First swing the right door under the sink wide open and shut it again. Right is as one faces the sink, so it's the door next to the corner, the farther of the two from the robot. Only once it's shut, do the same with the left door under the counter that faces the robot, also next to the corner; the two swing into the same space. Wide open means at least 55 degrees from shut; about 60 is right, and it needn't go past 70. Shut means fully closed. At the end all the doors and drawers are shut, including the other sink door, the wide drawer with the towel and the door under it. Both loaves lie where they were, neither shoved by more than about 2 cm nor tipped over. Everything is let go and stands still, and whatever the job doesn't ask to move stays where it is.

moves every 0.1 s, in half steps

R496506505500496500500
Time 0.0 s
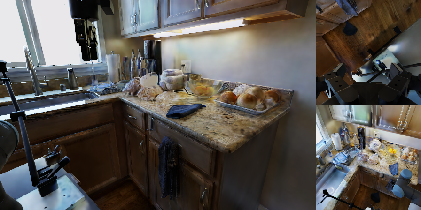C518 R448506378498600500515500401085

R493512511500494500500
R479530528500484500500
R468548541500476500500
R450576566500462500500
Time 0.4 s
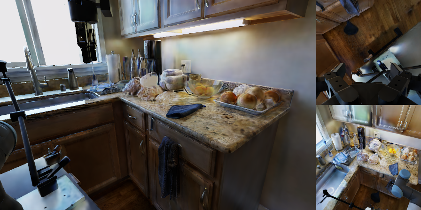C518 R446509381498600500520500402085

R435596583500452500500
R423616599500442500500
R413630610499436498500
R407638615499432498500
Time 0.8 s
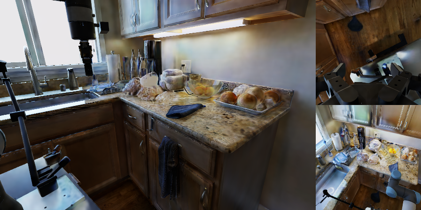C518 R439519390499600500538500408085

R402644618499430498500
R400646619501428497500
R398646620502428499500
R397648619502426499500
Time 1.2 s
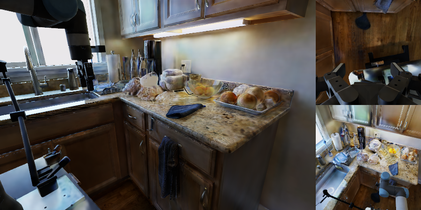C518 R429535405500600500563500422085

R396648617502426499500
R395648615502426499500
R394650614503428498500
R394650614503428498500
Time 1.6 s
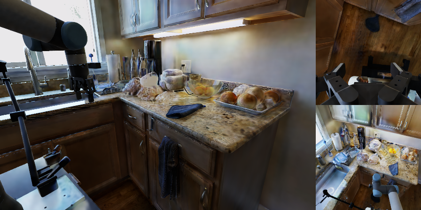C518 R416554422501600502586500448085

R393652612503428498500
R394652609505428497500
R392654606506428499500
R391656604508428498500
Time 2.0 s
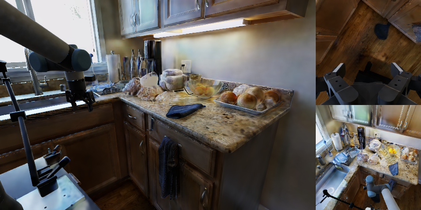C518 R404571436501600505597500476085

R391656599509428499500
R389658596509428499500
R388658594512428500500
R389658591513428502489
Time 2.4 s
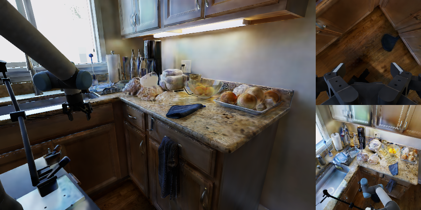C518 R391589448500600510600500505085

R388658590515428503489
R386660583517428506477
R386662579520428507478
R385664573522430510476
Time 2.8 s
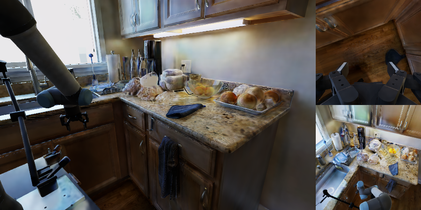C518 R378608459494599516594500534068

R384666567523430512477
R383668558525432516477
R383670549526432517477
R384668539529434523477
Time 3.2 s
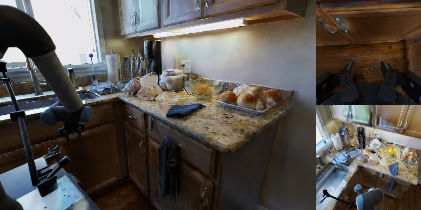C518 R366625466484596522582501557050

R385668529529436527478
R394656517528442528488
R402646506526448529489
R416624498522458527500
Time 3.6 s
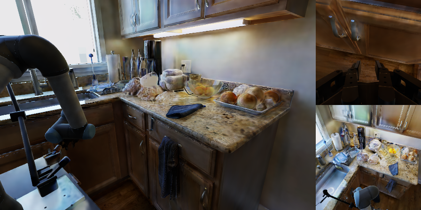C518 R352646470466590528563500577028

R429606492519464526500
R447580491514474520500
R460560491512480516500
R476538491506488510500
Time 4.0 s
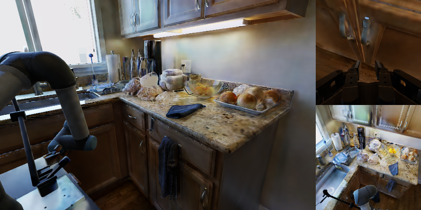C518 R345656470454584529553500585028

R487524494504494507500
R493514495
R497508495
R498506497
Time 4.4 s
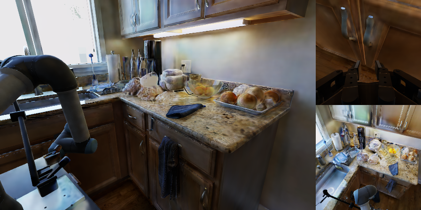C518 R343658469452583529552500586028

R500506496
R500504496
R501504497
hold
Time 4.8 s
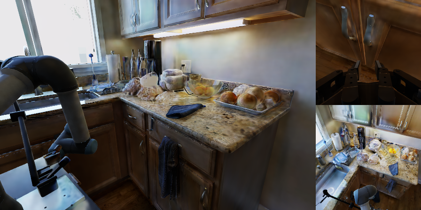C518 R343659469452583529552500586028

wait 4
R482504508
R463510516
R442512528
R427512537
R428510539499498498494
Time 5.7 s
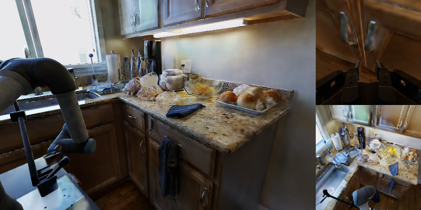C518 R338660472452583529552500586028

R431506537499498498494
R449504527500498500494
R464502518
R478500510
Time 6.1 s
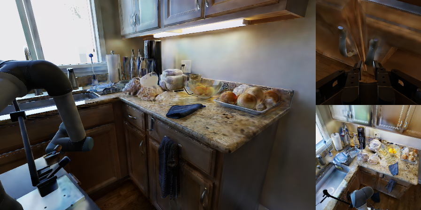C518 R332661475452583528551500586022

R489500504
R494498501500500500495
R498498501500500500495
R502498499500500500489
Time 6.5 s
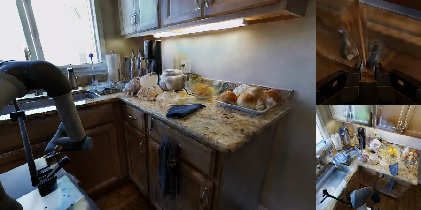C518 R331661476452583529551500586020

R503496498500500500489
R502496496500500500482
R501496495500500500483
R501498497500500500484
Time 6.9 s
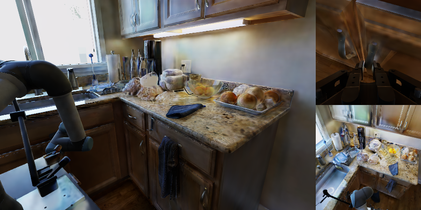C518 R331661476452583529551500586016

R502500499500500500484
R500500500500500500484
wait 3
R506500494500498500490
R508500491500496500490
R523500475500490500490
R535500461500486500490
R556500440500478500490
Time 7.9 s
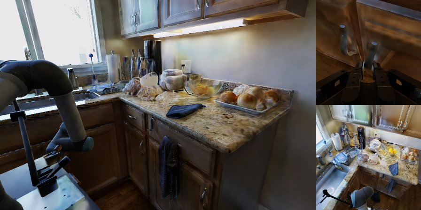C518 R333661474451583527548500588016

R573498426500472500490
R587498415500468500490
R598498409499464498490
R608498411499462498490
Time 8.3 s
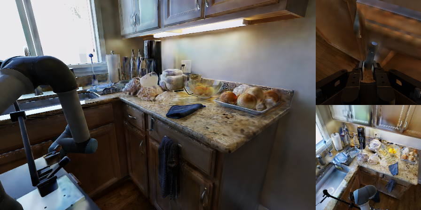C518 R342661465448583521537500593016

R612498413500462500490
R615498418498462501490
R616498422498462501490
R616498429498464501490
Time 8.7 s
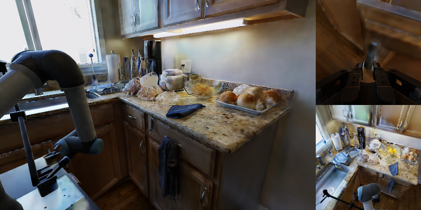C518 R355661455445583512521500598016

R617498435500464500490
R616498441500466500490
R614498446500466500490
R613498451500468500490
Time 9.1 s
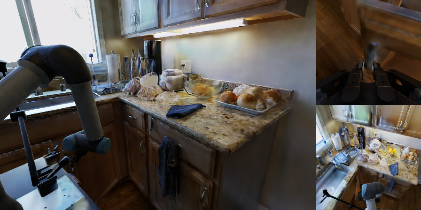C518 R369661448444582504507500600016

R613498456499468498490
R612498461499470498490
R609498465499470498490
R608498471500470500490
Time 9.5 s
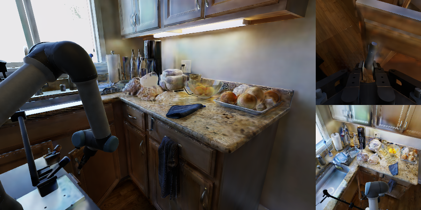C518 R381661444444583497494500600016

R607498473500470500490
R607498478500470500490
R606498481500470500490
R608498484499470498490
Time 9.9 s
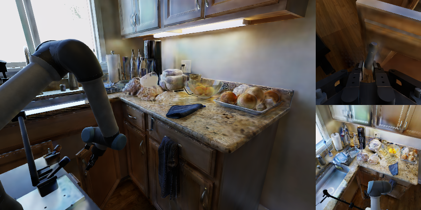C518 R394661441444582490482500598016

R608498487499472498490
R610498490499472498490
R609498493500472500490
R608498496500472500490
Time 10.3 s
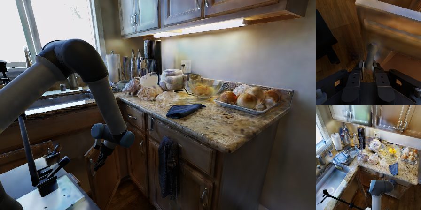C518 R406661440446583483470500595016

R606498499500470500490
R600498502500472500490
R595498505500474500490
R582498506500478500490
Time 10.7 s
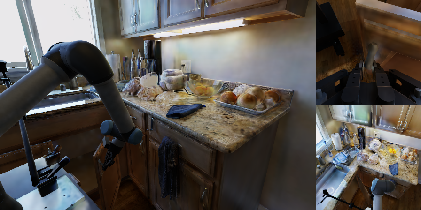C518 R418661440449583477459500591016

R570498506500482500490
R554498506500486500490
R541498504500490500490
R527498503500494500490
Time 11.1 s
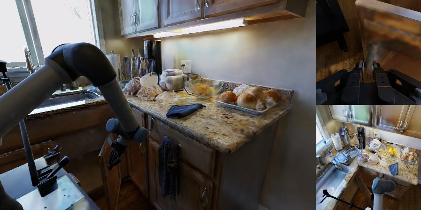C518 R424661441450583473453501589016

R517498502
R512498500
R507498500
R506498499
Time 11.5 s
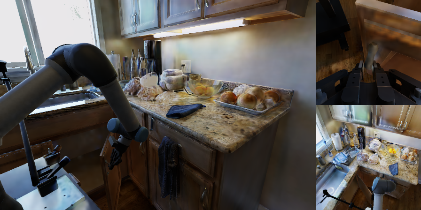C518 R426661441451583473452500588016

R504498500
hold
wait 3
R502500499500500500514
R500500500500500500512
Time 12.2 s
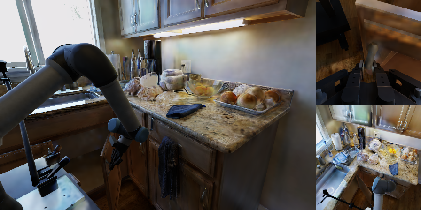C518 R426661441451583473452500588016

R491500496500502500512
R483500494500504500512
R458500492500510500505
R437500490500516500500
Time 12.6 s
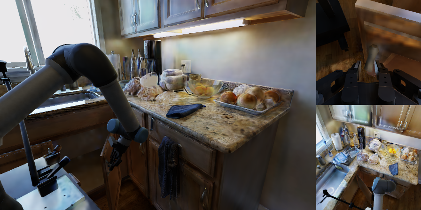C518 R425661441450583474454501589028

R404498490502524499500
R377496490502532499500
R354494494502538499500
R338494498500544500500
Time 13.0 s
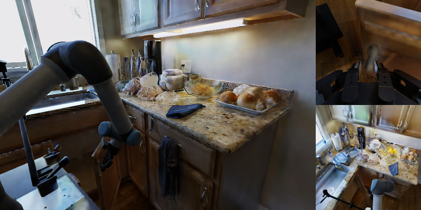C518 R412661440448583480465501594028

R328494506501546502500
R323494514501548502500
R322494524501548502500
R323494532501548502500
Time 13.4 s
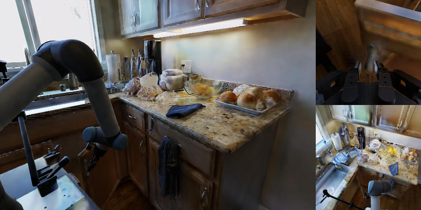C518 R392661441445583491484501599028

R323494541501548502500
R324496548501548502500
R327496556500550500500
R328498562500550500500
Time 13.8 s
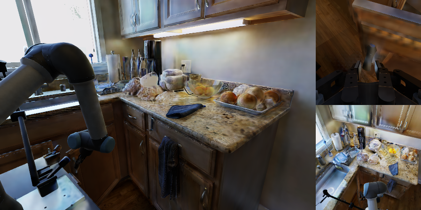C518 R374661446444583501502500600028

R333498570501550502500
R337498577499548503500
R343498588501548502500
R349498594501548502500
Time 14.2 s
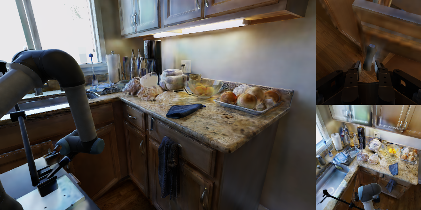C518 R353661457446583514525500597028

R361500596501546502500
R375500595501542502500
R396500585501536502500
R414500575500530500500
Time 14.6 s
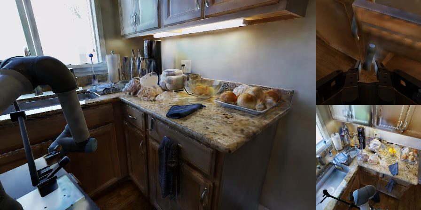C518 R338661468449583523542500591028

R436500557500522500500
R454502545500516500500
R470502529500510500500
R481502515500506500500
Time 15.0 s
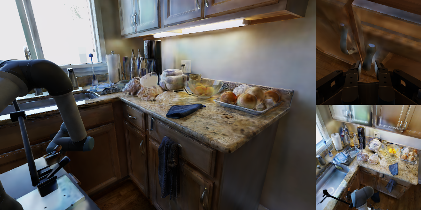C518 R333661475451583527549500587028

R488500507
R492500502
R493500500
R495500499
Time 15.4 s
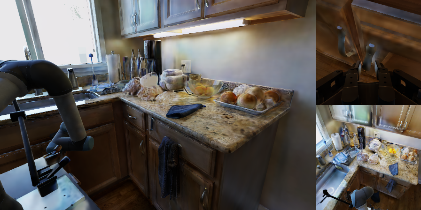C518 R332661475452583527550500587028

R495500499
R496500498
hold
hold
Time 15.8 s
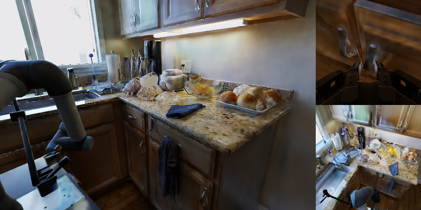C518 R331661475451583528550500587028

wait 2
R498502501
R498502504
R496502505
R495500507
R496500509
R494500510
R494500510
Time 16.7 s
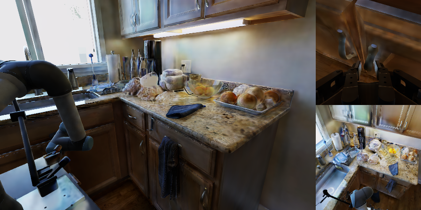C518 R331661476451583527550500587028

R494500510
R496500509
R499500505
R501500502
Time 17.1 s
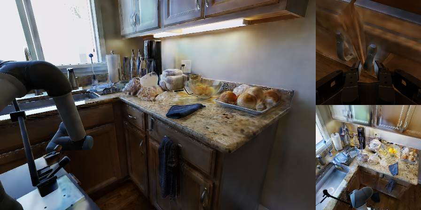C518 R330661477452583527550500587028

R502500496
R513498490
R525498483
R546498476
R563496473500502500500
R593498486500510500500
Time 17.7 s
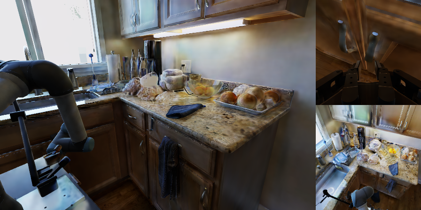C518 R335662474452583527550501587028

R615498499501516497500
R646500518501526497500
R671500533501536497500
R692500542501544497500
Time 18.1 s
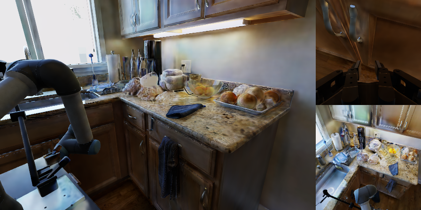C518 R350662474455584531558500582028

R703500545499552498500
R710502541499558498500
R712502535499560498500
R714502527500564500500
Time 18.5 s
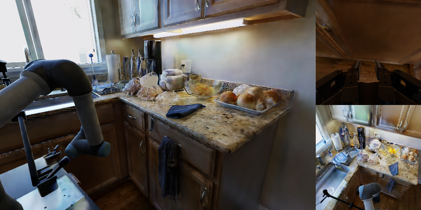C518 R374662480464584540575500567028

R713500521500566500500
R712498512501568502500
R711498506501570502500
R710496500503570501500
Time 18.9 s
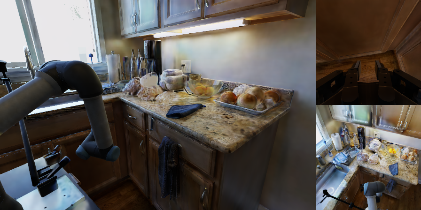C518 R399662482476584549590500544028

R708494494504572502500
R709492486505572501500
R707492483505572501500
R703490476507572500500
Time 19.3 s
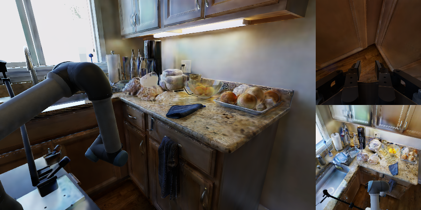C518 R424662481491583555599500516028

R699490473507572500500
R685490472506566499500
R670488474506562499500
R644490477506552499500
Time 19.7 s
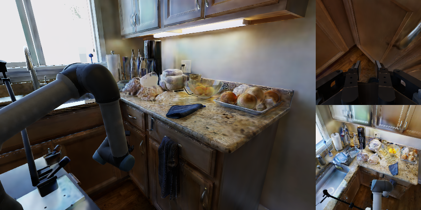C518 R446661478507581558599500488028

R623490480504544500500
R592492484504534500500
R569494488503526498500
R546496492502516499500
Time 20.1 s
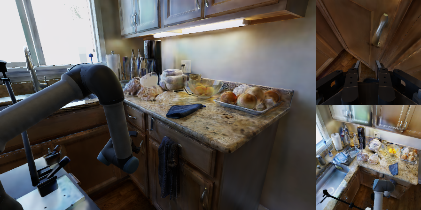C518 R457660476516580557596500473028

R530498496502510499500
R520498498
R512498500
R509498499
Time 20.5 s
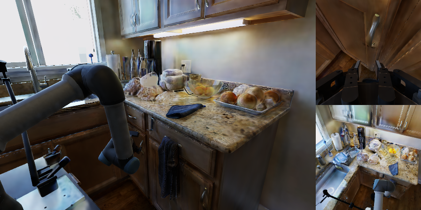C518 R460660475518580557595500470028

R507498500
R505498501
R504498500
hold
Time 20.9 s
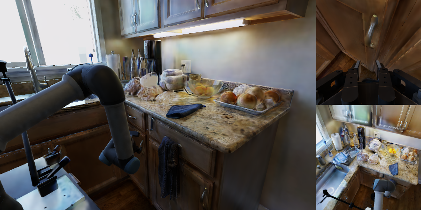C518 R460659476518580557595500469028

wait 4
R504502519
R509504536
R515504558
R519506574
R518506568
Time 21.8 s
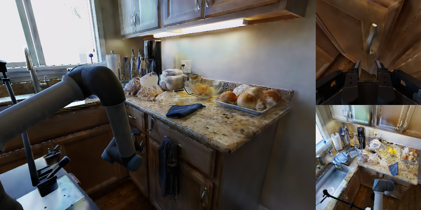C518 R463659481519580557595500469028

R515506558
R508504539
R504504523
R501504513
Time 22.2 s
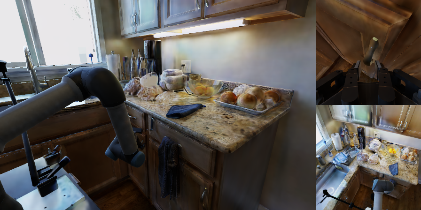C518 R464660487519580557595500469028

R498504508
R497504506498500501495
R498504508498500501495
R500504507498500501495
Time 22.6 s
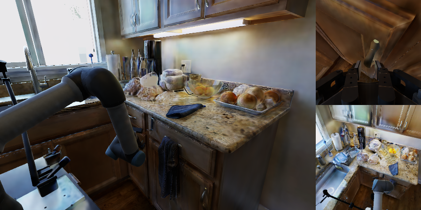C518 R464660488518580557595500469025

R501502509
R500502504
hold
R499500498500500500494
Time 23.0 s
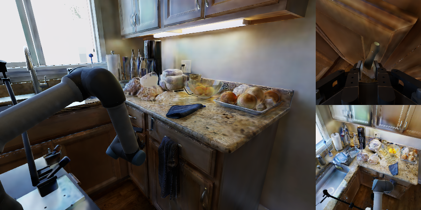C518 R465660489518580557595500469023

R498500497500500500494
R498500497500500500489
R497500495500500500489
R497502495500500500483
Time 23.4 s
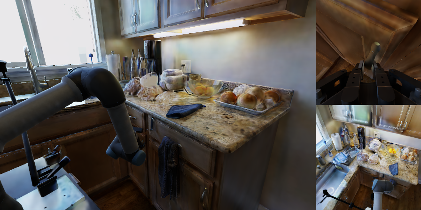C518 R464660489518580557595500469016

R499500494500500500483
R498500497500500500484
hold
hold
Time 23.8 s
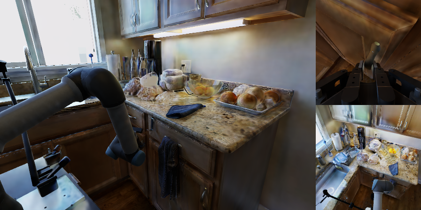C518 R464660488518580557595500469016

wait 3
R495500496500502500490
R489500493500506500490
R471500482500514500490
R456500472500520500490
R432500463500530500490
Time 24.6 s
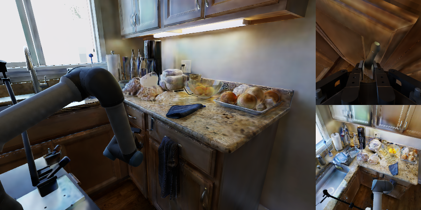C518 R461660487521580556594500465016

R411500454500538500490
R393500451500544500490
R382500450500548500490
R376500456500550500490
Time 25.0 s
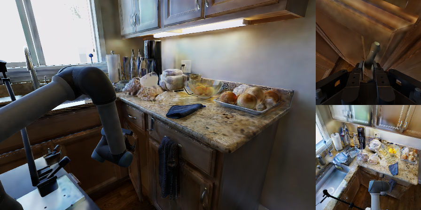C518 R449660481530580552586500450016

R372500462500550500490
R374500469500548500490
R375502475500548500490
R378502485500546500490
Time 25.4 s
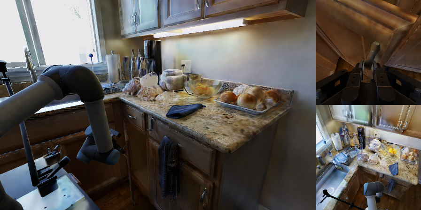C518 R436660478539580546576500435016

R381502490500544500490
R384502495500542500490
R389502499497540499490
R392502504497540499490
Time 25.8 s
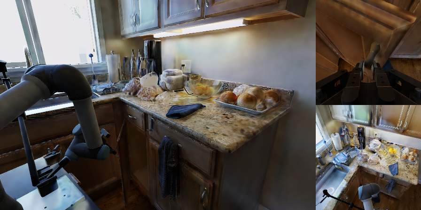C518 R423660477547580538562501422016

R392502509497538499490
R395502514498538501490
R395502518500538500490
R396502523500538500490
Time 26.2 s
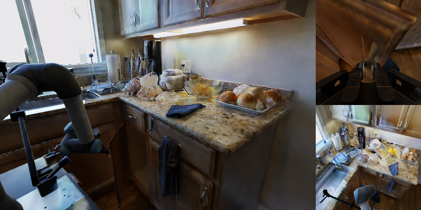C518 R409660478553580529547500412016

R398502526500538500490
R403502528498536501490
R409502531498534501490
R422502529498530501490
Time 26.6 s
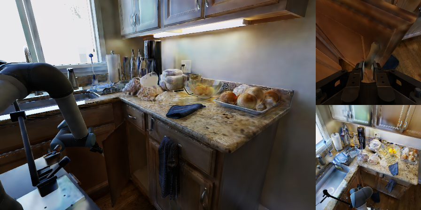C518 R398660481557579520533500406016

R434504526498526501490
R450504522499520503490
R463504519499514503490
R475504512501508502490
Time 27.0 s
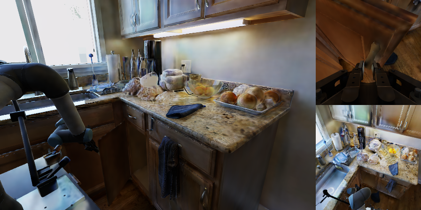C518 R391660484559580514524500403016

R484504509
R491504505
R495504503
R497504502
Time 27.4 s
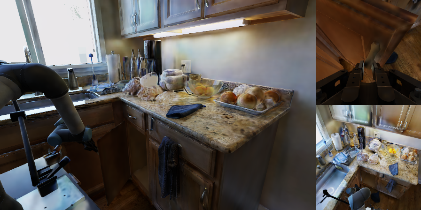C518 R390660485559580514523500403016

R497504502
R497504502
R497504502
R497504502
R498504501
R498504501
R498504501
R498504501
R498504501
R498504501498500501514
R498506501498500501512
R508504498498498501512
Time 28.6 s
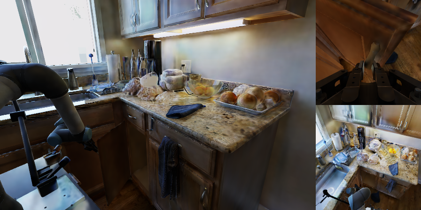C518 R390660485559580514523500403019

R516504496498496501512
R539504484500486500505
R560502475500478500500
R593500465500464500500
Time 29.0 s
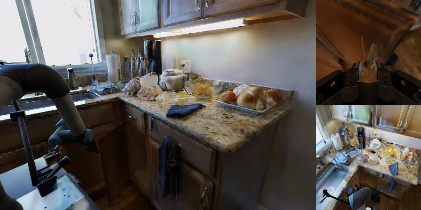C518 R394661483558580516527500404028

R619496457500452500500
R643494460502442499500
R658492462502436499500
R669492473501434497500
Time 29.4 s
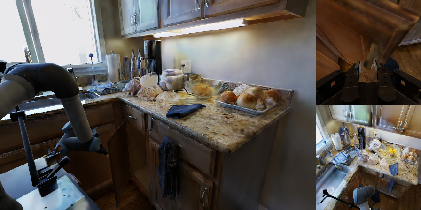C518 R410660478553580528548500412028

R674496481501432497500
R677496495501432497500
R679498506502432499500
R679498519502432499500
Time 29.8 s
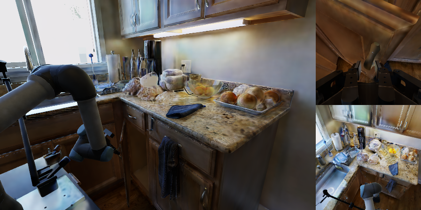C518 R431660477543580542570499429028

R679500531502432499500
R666500541502436499500
R655500549502440499500
R631498552503448501500
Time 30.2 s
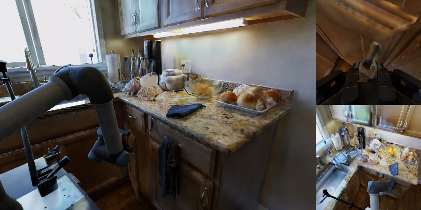C518 R450660481530580552587499450028

R609500550501456502500
R582500543501466502500
R559500535500474500500
R537500525500484500500
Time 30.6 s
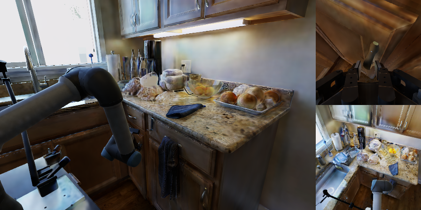C518 R460660486522580556593500463028

R523500517500490500500
R513500511
R507500508
R505500504
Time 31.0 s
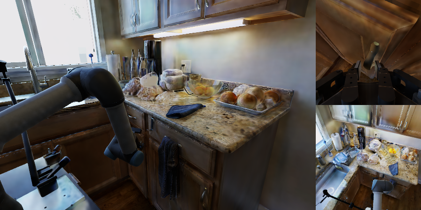C518 R463660487520580556594500467028

R502500503
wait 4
R504500502
R507500505
R508500507
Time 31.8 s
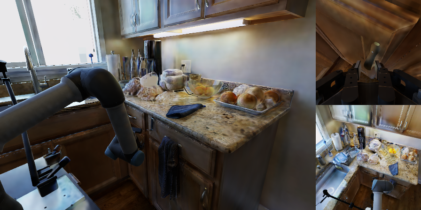C518 R464660488520580556594500467028

R508500507
R508500507
R508500507
R508500507
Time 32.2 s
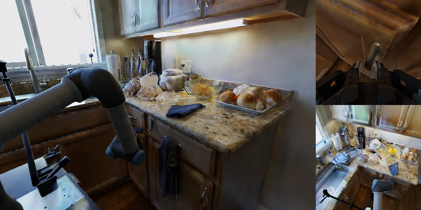C518 R465660489520580556594500467028

R507500505
R506500503
R504500502
R498498501
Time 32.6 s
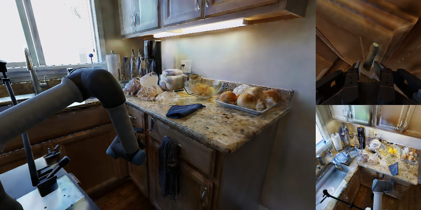C518 R465661489519580556594500467028

R495498499
R490498487
R487498477
R481496455
R476492438
R470484416
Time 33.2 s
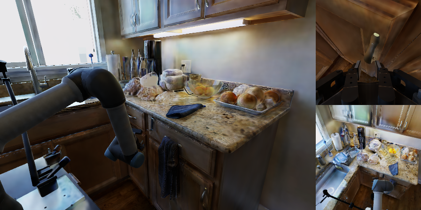C518 R463661485519580556594500467028

R465476398502498499500
R462470390502498499519
R462466386502496499519
R465468395500496500538
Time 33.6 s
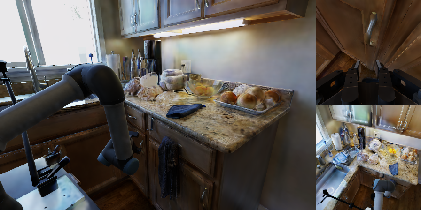C518 R459659472519580557595500468035

R470470407500496500538
R475476429500498500540
R481480446500498500538
R487484466502500499525
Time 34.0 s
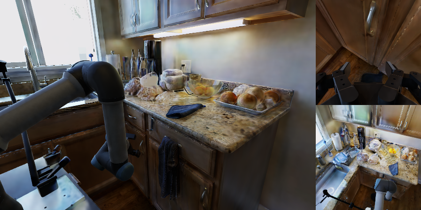C518 R456657463518580557595500469073

R493486479502500499518
R496488489502500499505
R499490494
R499492498
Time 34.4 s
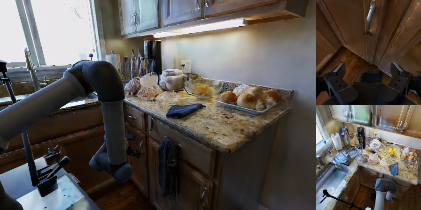C518 R456656461518580557595500469085

R499492498
R500494500
R500494500
hold
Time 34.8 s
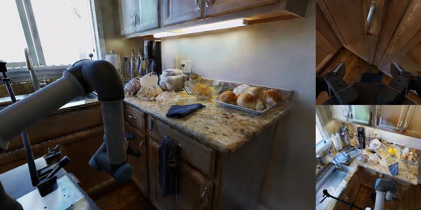C518 R455656461518580557595500469085

hold
hold
hold
hold
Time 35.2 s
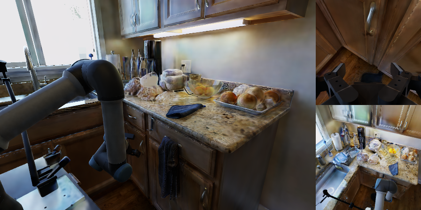C518 R456655461518580557595500469085

hold
hold
hold
hold
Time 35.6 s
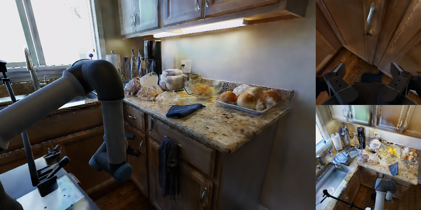C518 R456655461518580557595500469085

hold
hold
hold
hold
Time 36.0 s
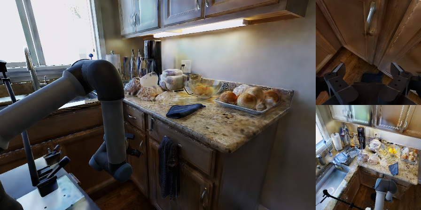C518 R456655461518580557595500469085

hold
hold
hold
hold
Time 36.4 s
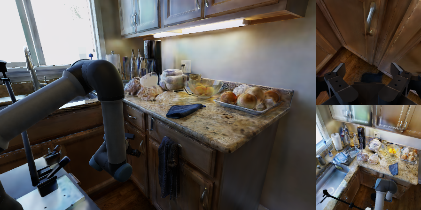C518 R456655461518580557595500469085

done
